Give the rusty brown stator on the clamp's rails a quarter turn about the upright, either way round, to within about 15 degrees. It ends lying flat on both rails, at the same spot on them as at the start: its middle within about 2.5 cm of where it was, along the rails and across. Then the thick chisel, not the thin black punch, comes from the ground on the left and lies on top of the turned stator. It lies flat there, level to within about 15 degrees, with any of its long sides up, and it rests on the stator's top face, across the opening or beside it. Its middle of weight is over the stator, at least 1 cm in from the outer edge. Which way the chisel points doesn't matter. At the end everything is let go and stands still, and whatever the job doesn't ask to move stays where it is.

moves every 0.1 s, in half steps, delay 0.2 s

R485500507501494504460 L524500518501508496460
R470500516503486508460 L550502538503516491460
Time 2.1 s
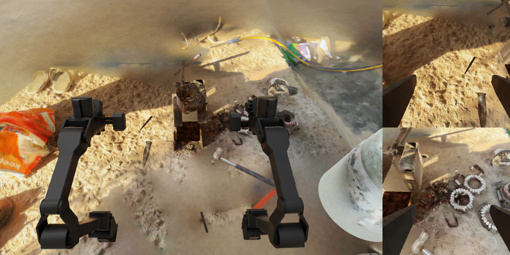C555 R559671383497562578600500504084 L421673383498563578600500503086

R451502523504478513460 L582504560504528487460
R442504529507474517460 L596500572505534485460
R438506529505472517471 L603502577505536485472
R439504531505472517483 L603500577505534485483
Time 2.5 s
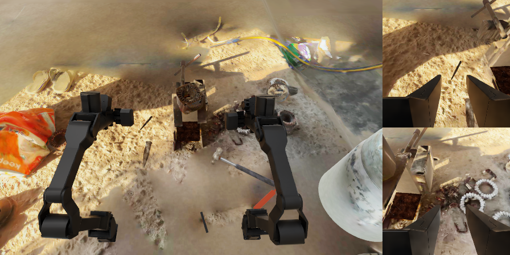C555 R551672387482559579598507517017 L435674394515561578599492487017

R438502529507474517500 L603502577505534485500
R436502530507472517500 L603502577505534485500
R437504532503478518500 L605502575505534483500
R435506536502482520500 L603502575505534483500
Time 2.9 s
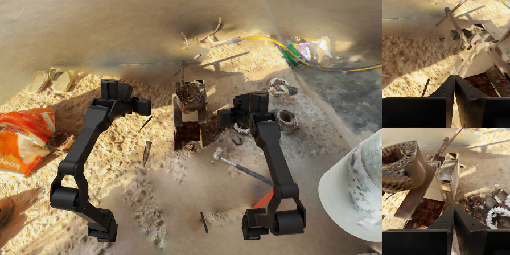C555 R540672393463553577593516533000 L453675408537557574593483467000

R436508540496492521500 L605500573496524480500
R439512544490498522500 L603498575487512476500
R451510535487500519500 L584496558486502478500
R467508528490502514500 L560498542487498482500
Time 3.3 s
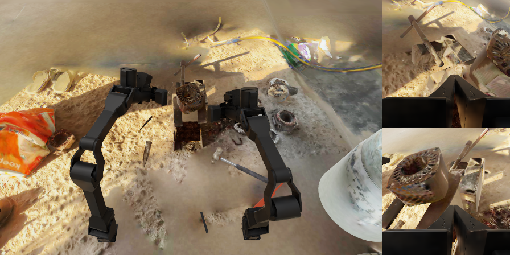C555 R527674400449547572586529542000 L474677423557551565582471451000

R484502515495502507500 L530500521492498491500
R493502505 L511498506
hold
hold
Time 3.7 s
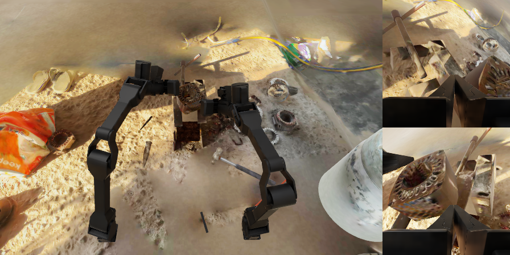C555 R522676405446547570584539539000 L485677430561550561579459455000

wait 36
R488504502500496500500 L509506496500502500500
R474510505 L520510488500506500500
R469512506500494500500 L522514486
R473512507500494500500 L518510489500504500500
R483506505 L515504493
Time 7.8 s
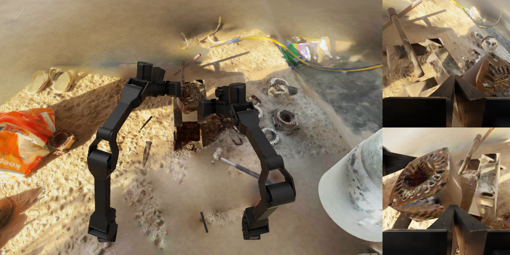C555 R518677405444547568583538541000 L487679429562550560578459453000

R487498504500496500500 L515504493
R493498505 L513502492500504500500
R497500507 L510502490
R499498508 L510504488
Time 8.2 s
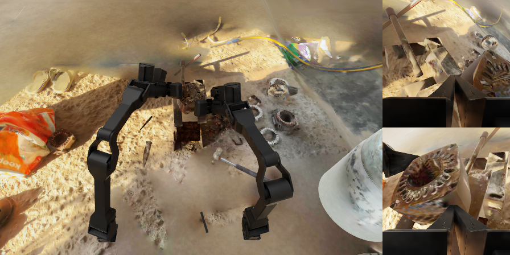C555 R515678406443548567582539543000 L488679428562550561579460453000

R500498510 L508504488
R500500512500502500500 L508504488
R498498511 L508504488
R498500511 L510502486
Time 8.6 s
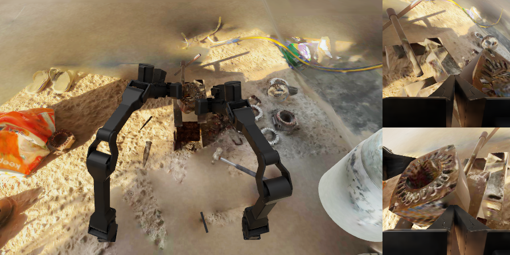C555 R516678408443548567582539542000 L487679428562550561579460453000

R498500511 L510504486
R496500511 L510502486
R496498511 L511502484
R496500509500500502500 L511504484
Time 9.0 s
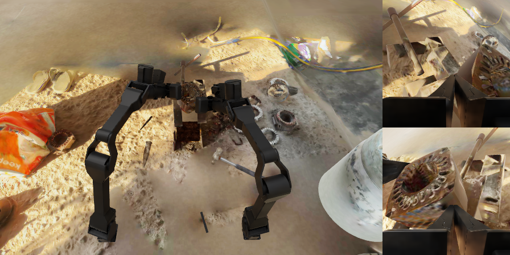C555 R516678410444548567583538541000 L487679427561550561579460453000

R496500511 L513502483
R494500511 L513502481
R492500510 L511502484
R492498510 L511502484
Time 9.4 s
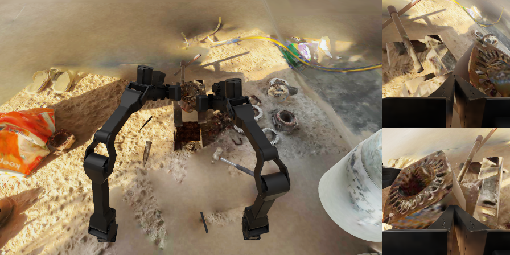C555 R517678413444548568583538541000 L486680425561550561579460453000

R492498510 L511502482
R492500510 L511502482
R489500508 L513502481
R489500508 L513500481498506498500
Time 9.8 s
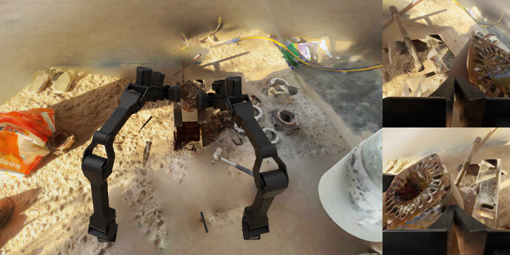C555 R517678415445548568583538540000 L486680424561550562579461454000

R487500508 L511502482498506498500
R485498509 L513502481
R485498509 L513502481
R483498509 L513500481
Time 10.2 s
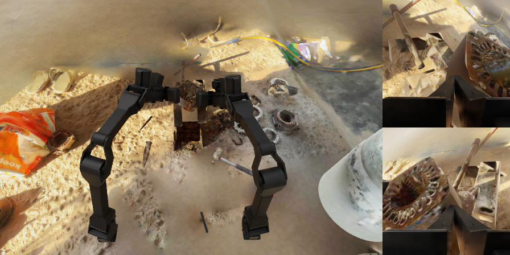C555 R517678417445548569583538540000 L485680422561550562579461454000

R481498509 L513502479
R485498505 L513502483
R483498497 L514502489
R485500495 L517500491
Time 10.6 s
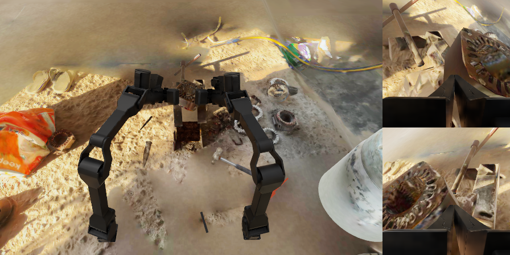C555 R517678420446548569584538539000 L484680421561550561579461454000

R487502494 L514500489
R487500494 L516500489
R487500494 L516502489
R487500494 L517500491
R487500494 L515500491
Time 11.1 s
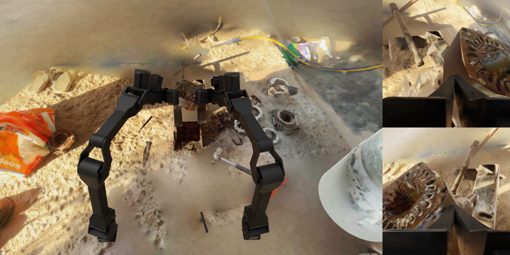C555 R517678420446548569584538539000 L484680421561550561579461454000

R487500494 L514500489
R487500494 L516500489
R487500494 L517500491
R487500496 L515502491
R487500496 L516500489
R485500495 L516500489
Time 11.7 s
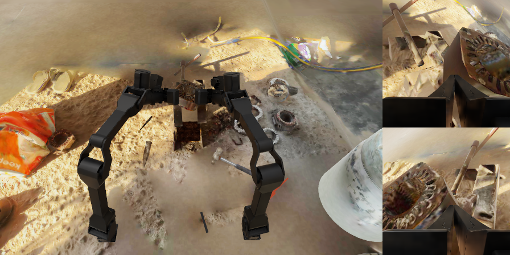C555 R517678420446548569584538539000 L484680421561550561579461454000

R485498495 L515502491
R487500494 L515502491
R487498494 L517500491
R487500494 L516500489
R496500511500498500500 L490502488500500500500
R505498526500502500500 L461504487498494500500
R500496522 L471500497
R499500514 L487500517
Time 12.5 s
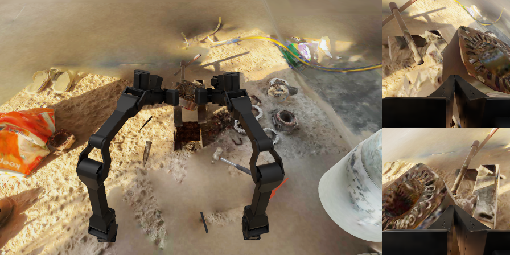C555 R517678421446548569584538540000 L484680419562550561579460453000

R496500509 L522498518502504500500
R493500507 L547500512500508500500
R492500503 L534498506
R490498502 L511500504
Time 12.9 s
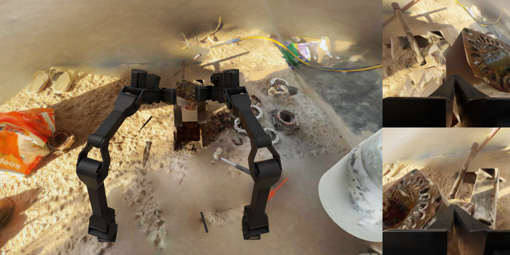C555 R517677425446548569584538539000 L484680422562550560579460453000

R484498499500496502500 L515502495
R477498496500494502500 L523502490500506498500
R479498496500494502500 L520502486
R479498494500494500500 L515502483
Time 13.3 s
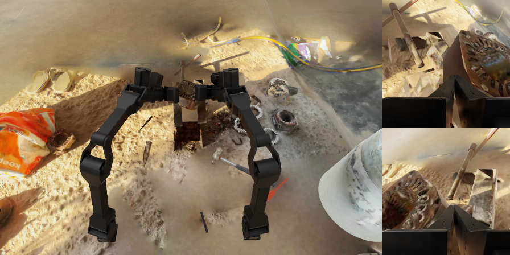C555 R517678425447548570584538538000 L485679423561551561579460454000

R478500492500494500500 L516504479
R478500490500494502500 L516504477
R478500490498492502500 L516504477498506500500
R478500490498492502500 L516502477498506500500
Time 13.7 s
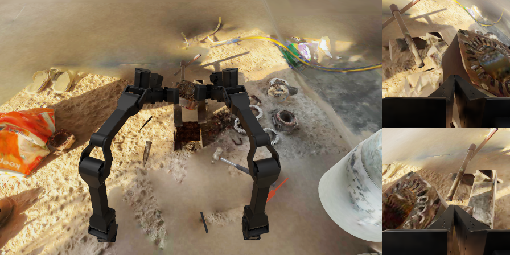C555 R516678426448548570585537538000 L484680421561550562580461454000

R477500488498494502500 L516502477500508498500
R477500488500494502500 L516504475500506498500
R480500489500494502500 L514504477498506498500
R479500487498492502500 L516504477498506498500
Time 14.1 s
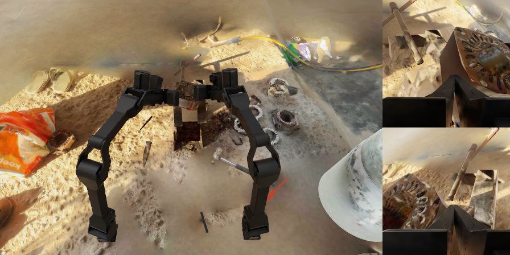C555 R516678425447548570585537539000 L484680419561550561579461453000

R479500487498492502500 L514502477498506498500
R477498488498494502500 L514506475498506498500
R477500488498494502500 L514502475500506498500
R477498488500494502500 L514504477500506500500
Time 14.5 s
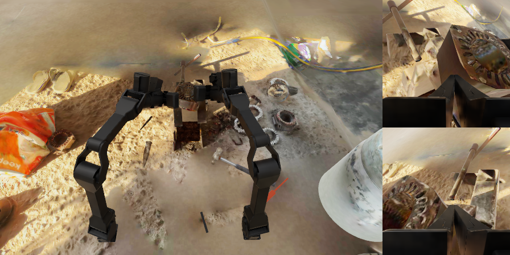C555 R515678425447548570584537539000 L484680416561550561579461453000

R477500488500492502500 L514502477498506500500
R477500488498492500500 L514502475498506498500
R477500488498492500500 L512502476498506498500
R477498488500494502500 L514504475500506498500
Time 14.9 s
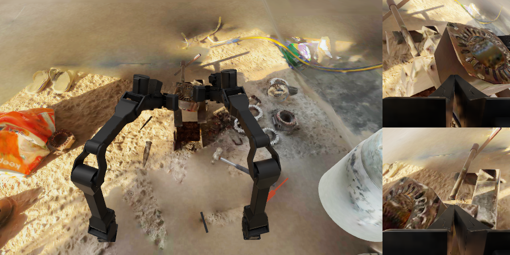C555 R515678425447548570584537539000 L484680413561550561579461453000

R477500488500494502500 L513502479500506498500
R479500487498494502500 L513504479498506498500
R480500489498492502500 L511502484498506500500
R479498487498492502500 L511500484
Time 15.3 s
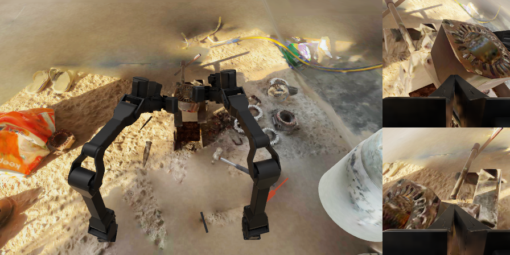C555 R514678424446548570584536540000 L484680410562550560578460452000

R498498488498498502500 L492500491500500498500
R516500489498502502500 L471504497500496498500
R508500490 L480504500
R503498495 L488500502
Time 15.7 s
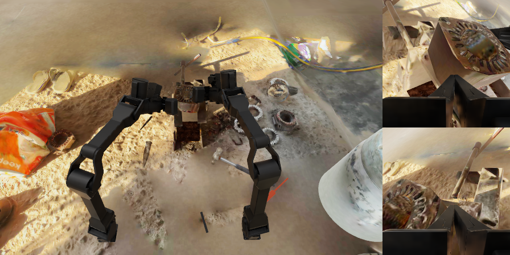C555 R514678423445548569583538541000 L484680408564550559577459451000

hold
hold
hold
hold
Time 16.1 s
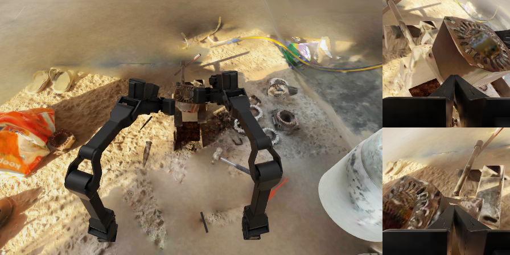C555 R515678421444548568583539541000 L482680408563550559577459452000

R501500494 L496500511500498500500
R504502489 L490498524500496500500
R501500492 L496500523
R497500496 L509502515
R494500501 L518502511500504500500
R492498499500498500500 L522502510
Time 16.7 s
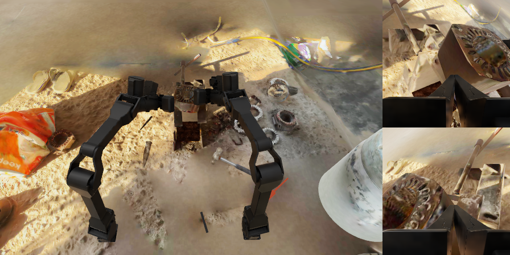C555 R515678420444548568583539541000 L481680412562550560578459453000

R488498500502496500500 L519502505498504500500
R482498501 L518502497
R482500501 L515502493500504500500
R484498499 L515502491
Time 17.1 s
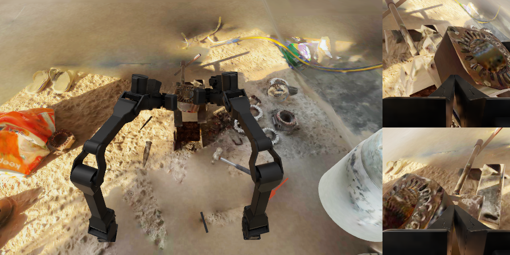C555 R515678420445548568583538541000 L484680413562550560578460452000

R483500497500494500500 L514504489
R482498499500494502500 L516504487
R484500499 L515504483498506498500
R484500499 L515504483498506498500
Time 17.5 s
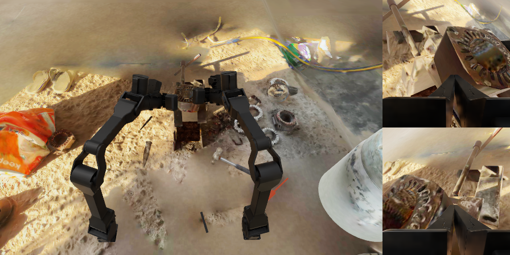C555 R514678421446548569584537540000 L484680413561550561579461453000

R484500499 L517502481500508500500
R484500499 L515502481500506500500
R486502499 L517504481498506498500
R484500499 L515504483498506498500
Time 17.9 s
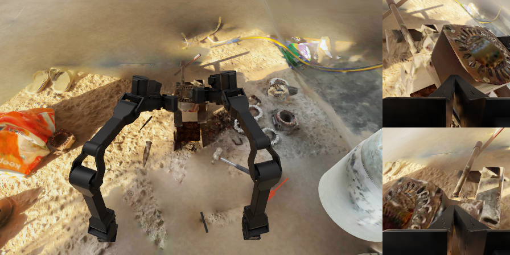C555 R514678422445547569583537541000 L484680411562550560579461452000

R483500497 L517504481498506498500
R484500499 L517504481500506498500
R483500497 L515504483500506498500
R483500497498494500500 L515504483498506500500
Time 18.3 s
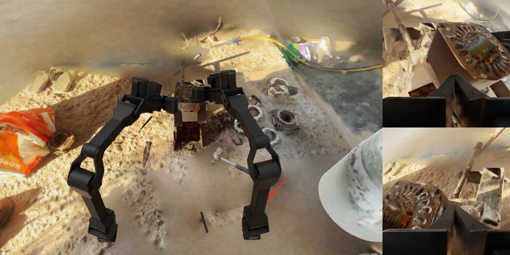C555 R513677423445547569583537541000 L484680410562550560578460452000

R481500497498494500500 L515504483498506500500
R481498497 L517504481498508498500
R483500497 L517504481498506498500
R484500499 L515504483
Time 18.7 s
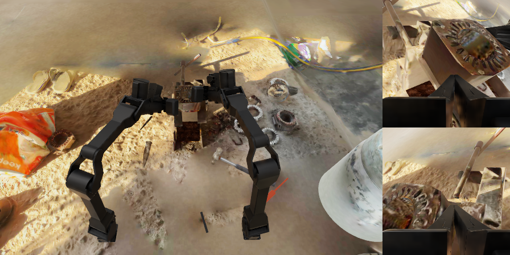C555 R513678424445548568583537541000 L485680407563550559578460451000

R486498499 L515504483500506500500
R486500499 L515504483500508500500
R484500499 L515504483500506498500
R484500499 L514504485
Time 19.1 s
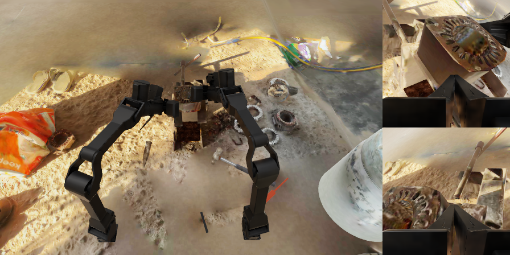C555 R512677424445548568583537541000 L486680405564550558577460450000

R506500501500500502500 L493504485498500498500
R527502503500504502500 L473504487498496500500
R521502502 L476504492
R511500502 L488502500
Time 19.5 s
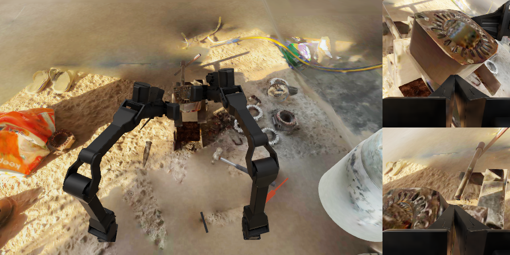C555 R512678424444547568583538542000 L487680402566550556575459448000

L500502500
hold
hold
hold
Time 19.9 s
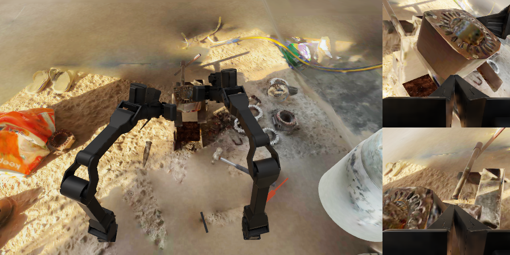C555 R514678425444547568583539541000 L484680402565550557576459449000

hold
R491500497500498500500 L494500523500498500500
R485502495500496500500 L488498545500494500500
R482500493 L497498541500496500500
R485500495500496500500 L513500524
R485500495 L520500509500504500500
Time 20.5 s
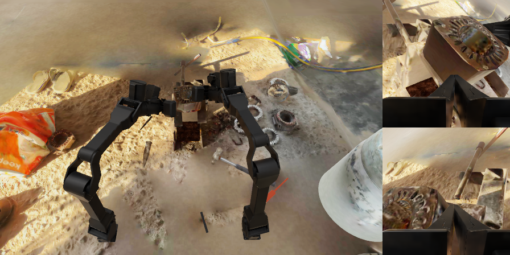C555 R512677424443547567582539542000 L483680408563550559577459451000

R481500493500496500500 L519500503
R481500495 L516502499500504500500
R481500495 L516500497
R481500495498494500500 L515500495
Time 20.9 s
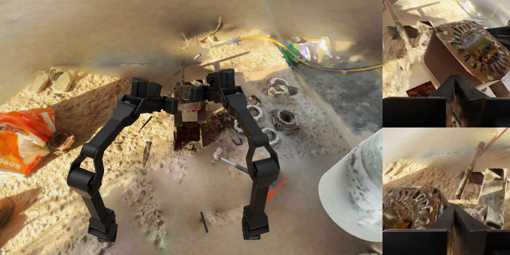C555 R512677424444548568583538541000 L485680409563550559577460451000

R481502495498494500500 L515502491500506500500
R481500495500494502500 L516502487500506500500
R479500496500494502500 L516504487
R479500496498494502500 L518502485500506498500
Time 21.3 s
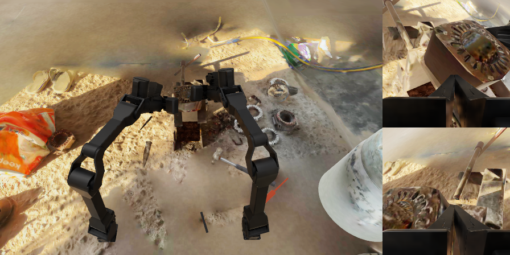C555 R512677425445548568583537541000 L485680409563551559578460451000

R479500496498494500500 L517502481500506498500
R481500495500494500500 L519502480500508498500
R479500494500494502500 L519502482498508498500
R479502494498494502500 L519502482498506500500
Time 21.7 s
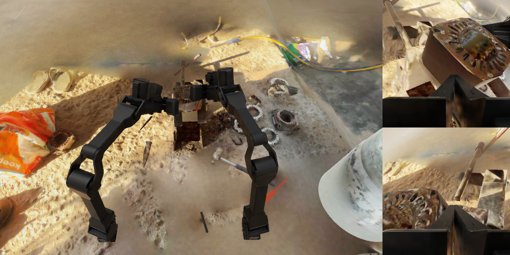C555 R511677426445548568583537541000 L485680408563550559578461451000

R481500495498494502500 L521502482500506500500
R479500494500494502500 L521500482500508498500
R479500494500494502500 L520502484500508498500
R480500491498494500500 L518502487500506498500
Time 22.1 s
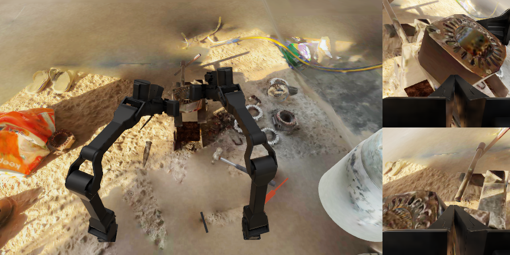C555 R511677426444548568583537542000 L486680406564551558577461450000

R482500491498494500500 L516502489
R482500491500494502500 L515502491
R482502491498494502500 L515500491500506500500
R482500491498494502500 L515500491
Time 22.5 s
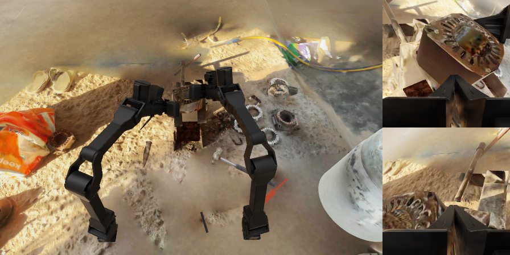C555 R511677426445548568583537542000 L487680405564550558577460450000

R480500491498494502500 L517500491498506498500
R482500491 L517502491498506498500
R482500491 L517500491
R482500491 L515500491
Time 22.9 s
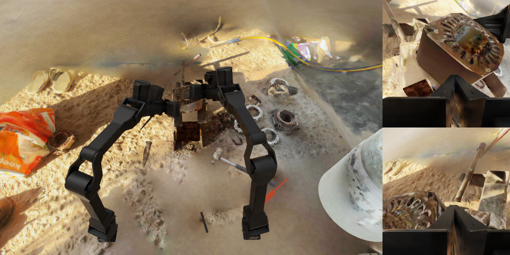C555 R511677426444548568583537542000 L487680405564551558577461450000

R482500491 L517500491
R482500491 L515502491
R482498491 L515500491
R482500491 L515500491
R482502491 L517500491
R482500491 L517502491
R482500491 L515502491
R507500505500500500500 L488500488500500498540
R532500519500504500500 L461500485500494498540
R548500506500506502500 L436502481500490500539
R559500491500510500500 L412502485501484504517
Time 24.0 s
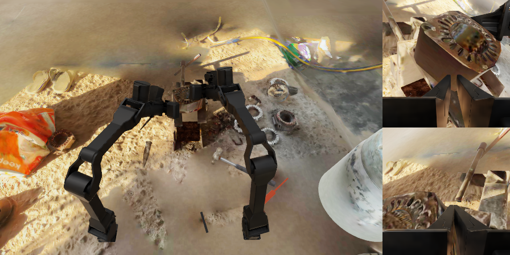C555 R511677427443548567582538543000 L486680402566550556575458448029

R566500462501510494500 L395508458507482515500
R571496442502506487500 L378510435511482525500
R570494426503504483500 L372510422512472530500
R565492419502504479500 L370512422512460530500
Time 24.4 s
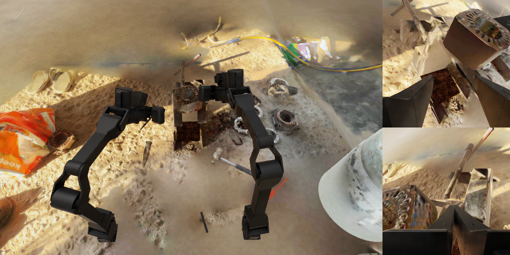C555 R523677422448548570585536538000 L468680397557551564582465456047

R560492416502512477500 L412554431507460527500
R560492418504518477500 L449594440503464526500
R563492420504520479500 L489630453498470523500
R562492418504518479500 L509638462497474519500
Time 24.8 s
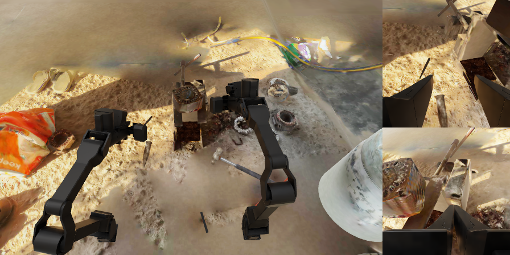C555 R535675406459553574591523534000 L446687382528555578596486475047

R562492418504520477500 L513644473496482513500
R562492418504520477500 L507646482496488509500
R549494432503516483500 L503618491494494503500
R538496450502512487500 L503588495
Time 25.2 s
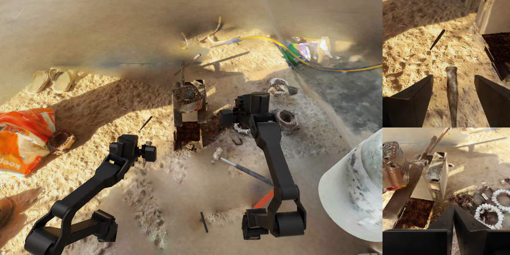C555 R548672390478556580597508521000 L447714375509559580600498490047

R518498474501506494500 L498542500
R506500491 L500516500
hold
hold
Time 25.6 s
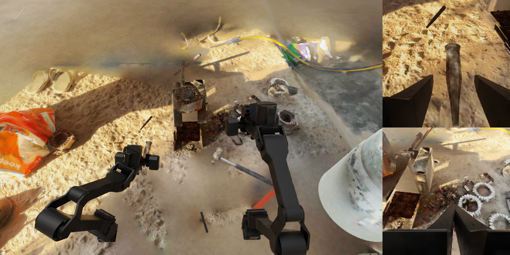C555 R554671381488556582599500514000 L447729374507561579600499491047

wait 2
L502512512
L504524524
L506536533
L509540539
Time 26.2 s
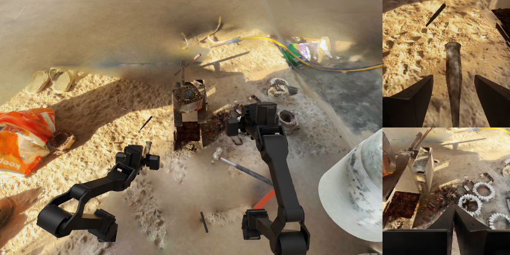C555 R554672381488556582599500514000 L447731375507561579600499492047

L507538539
L504538536
L501532528
L502524524
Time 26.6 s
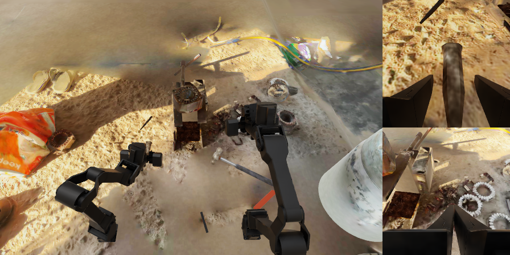C555 R554672381488556582599500514000 L449739383507561579600499492047

L502512512
L501504504
hold
hold
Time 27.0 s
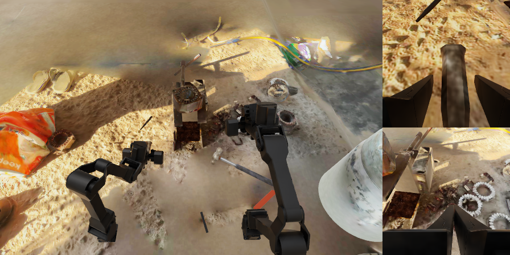C555 R554672381488556582599500514000 L449742386507560579600499492047

L500502498500500502460
L500502498500500502460
L500502498498500500467
L500502500498500500477
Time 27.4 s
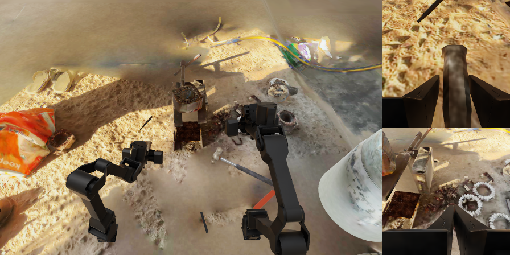C555 R554672381488556582599500514000 L449742386506560580600499492028

L500502500500500500477
L500500500500500500477
hold
hold
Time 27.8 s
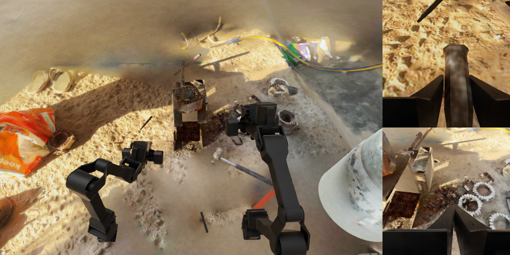C555 R554672381488556582599500514000 L449742386506560579600499492023

hold
hold
L500488500
L500478498
L489452496500502500490
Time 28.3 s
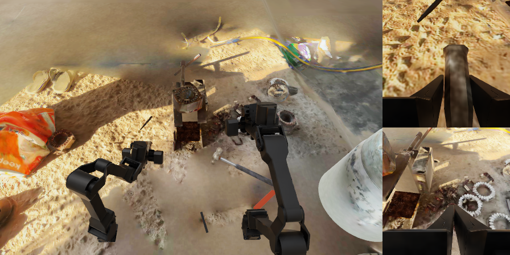C555 R554672381488556582599500514000 L449742386506561579600500492023

L479426496504504499490
L469392497506506499490
L464372494506508499490
L479360510508510499490
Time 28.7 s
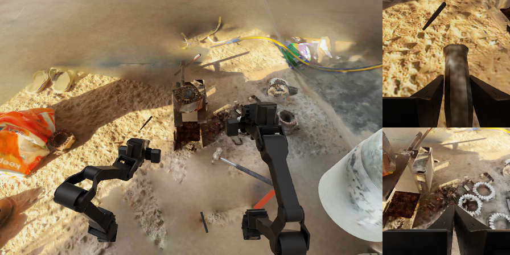C555 R554672381488556582599500514000 L446730384509562578599500489023

L498360525510512498490
L513358536510512498490
L517360540512512498490
L517360540512512498490
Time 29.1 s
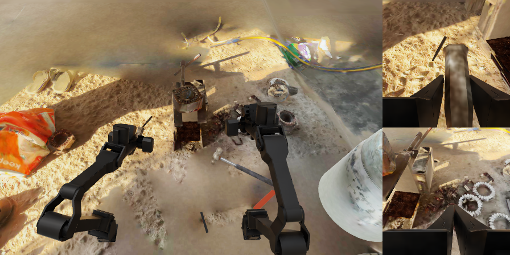C555 R554672381488556582599500514000 L444707387515559579598499482023

L517362540509514496490
L546380538509514496490
L573396535510516498490
L605422528510516498490
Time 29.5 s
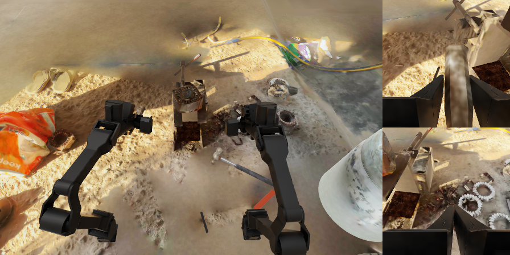C555 R554672381488556582599500514000 L450679397525554580596498471023

L616436526509514496490
L624444524509514496490
L622444525508514497490
L615460540508516497490
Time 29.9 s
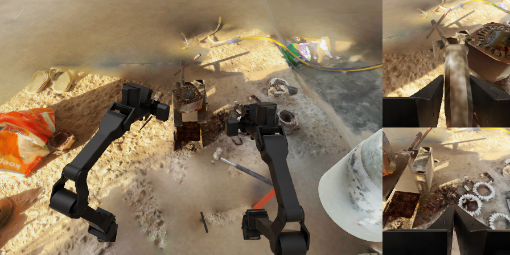C555 R554672381488556582599500514000 L471669402534551579592498462023

L614480555506518497490
L585500556504514497490
L557504547504510499490
L525498526
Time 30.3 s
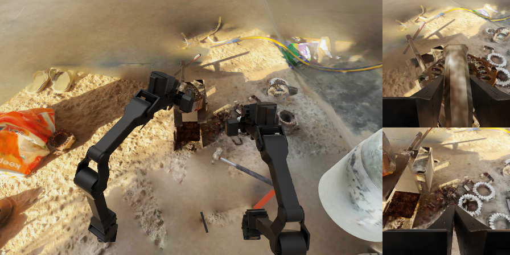C555 R554672381488556582599500514000 L494666411543549576587498451023

L504490511
L496486501
L498484498
L496486501
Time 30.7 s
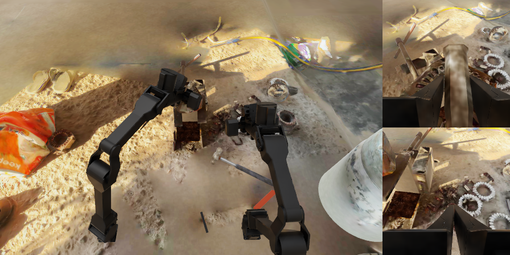C555 R554672381488556582599500514000 L500668415546549574585499448023

L498490500
L500496500
L498496500
hold
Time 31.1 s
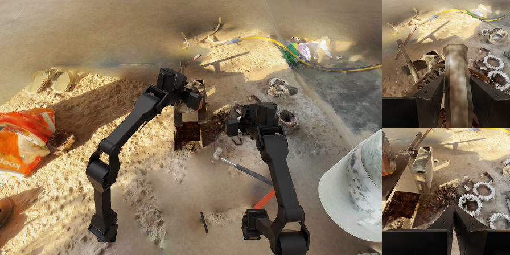C555 R554672381488556582599500514000 L500667415546548575586499448023

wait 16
L502510502
L505522503
L503522504
L503518504
L501512504
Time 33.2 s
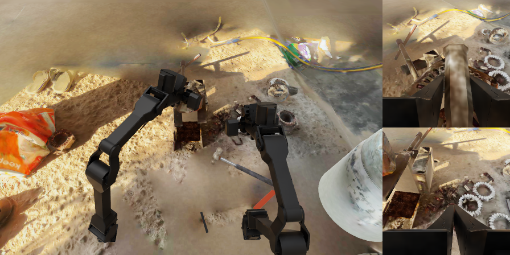C555 R554672381488556582599500514000 L500669416546548575586499448023

L501508504
L500506502
hold
hold
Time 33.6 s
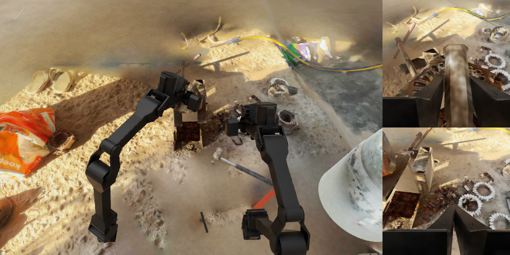C555 R554672381488556582599500514000 L500671416546548575586499448023

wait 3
L500500500500500500529
L500500500500500500529
L500500500500500500527
L500502500498500500506
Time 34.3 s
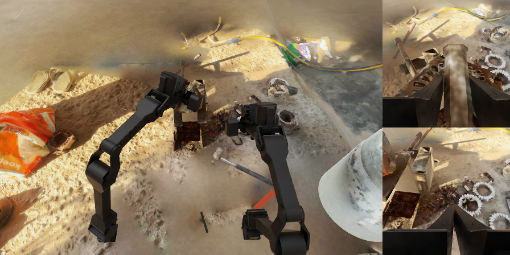C555 R554672381488556582599500514000 L500671416546547575585499448035

L500504500
hold
hold
hold
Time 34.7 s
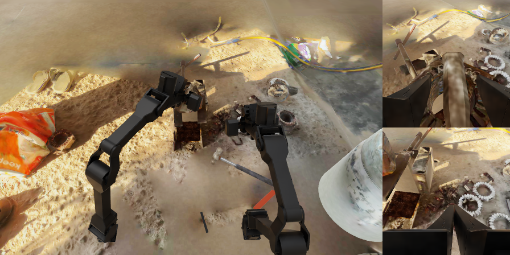C555 R554672381488556582599500514000 L500670416546547575585499448052

hold
L489484482
L477466463
L460456436
L451456417
L445464408
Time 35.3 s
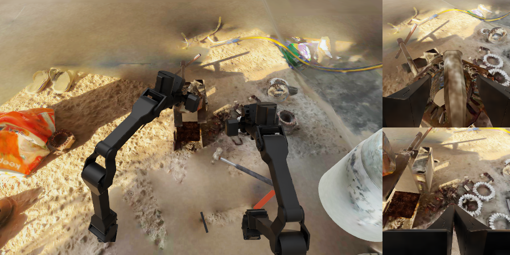C555 R554672381488556582599500514000 L497666411546548575585499448052

L442470407
L454478425
L467484443
L484492470
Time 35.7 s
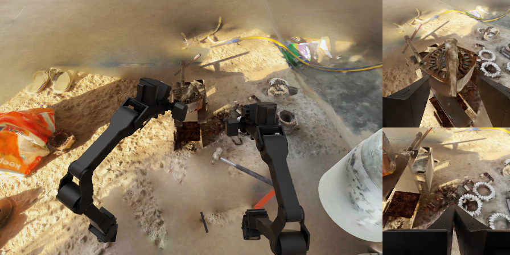C555 R554672381488556582599500514000 L487658394546547575585498448052

L494500491
hold
hold
hold
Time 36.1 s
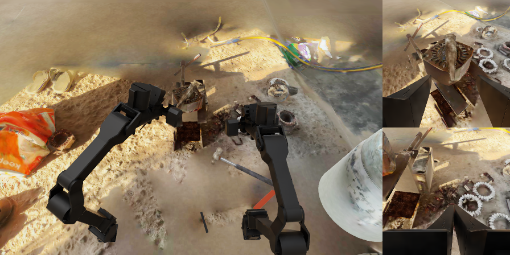C555 R554672381488556582599500514000 L483657388546547575586498448052

hold
hold
hold
hold
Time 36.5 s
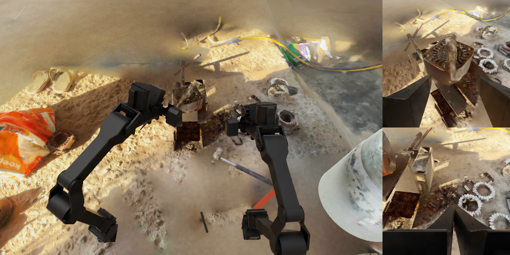C555 R554672381488556582599500514000 L483657388546547575586498448052

hold
hold
hold
hold
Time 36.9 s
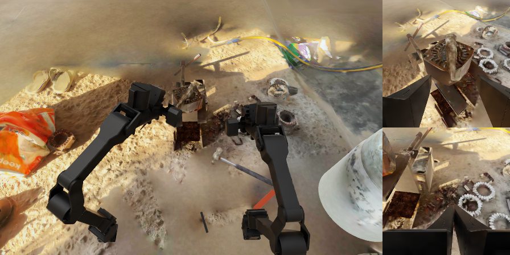C555 R554672381488556582599500514000 L483657388546547575586498448052

hold
hold
hold
hold
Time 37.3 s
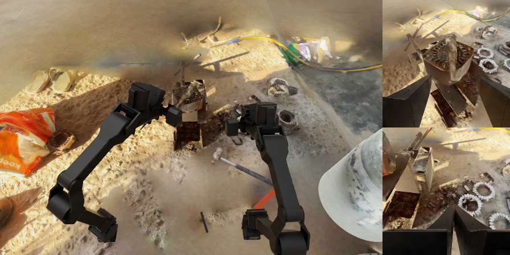C555 R554672381488556582599500514000 L483657388546547575586498448052

done
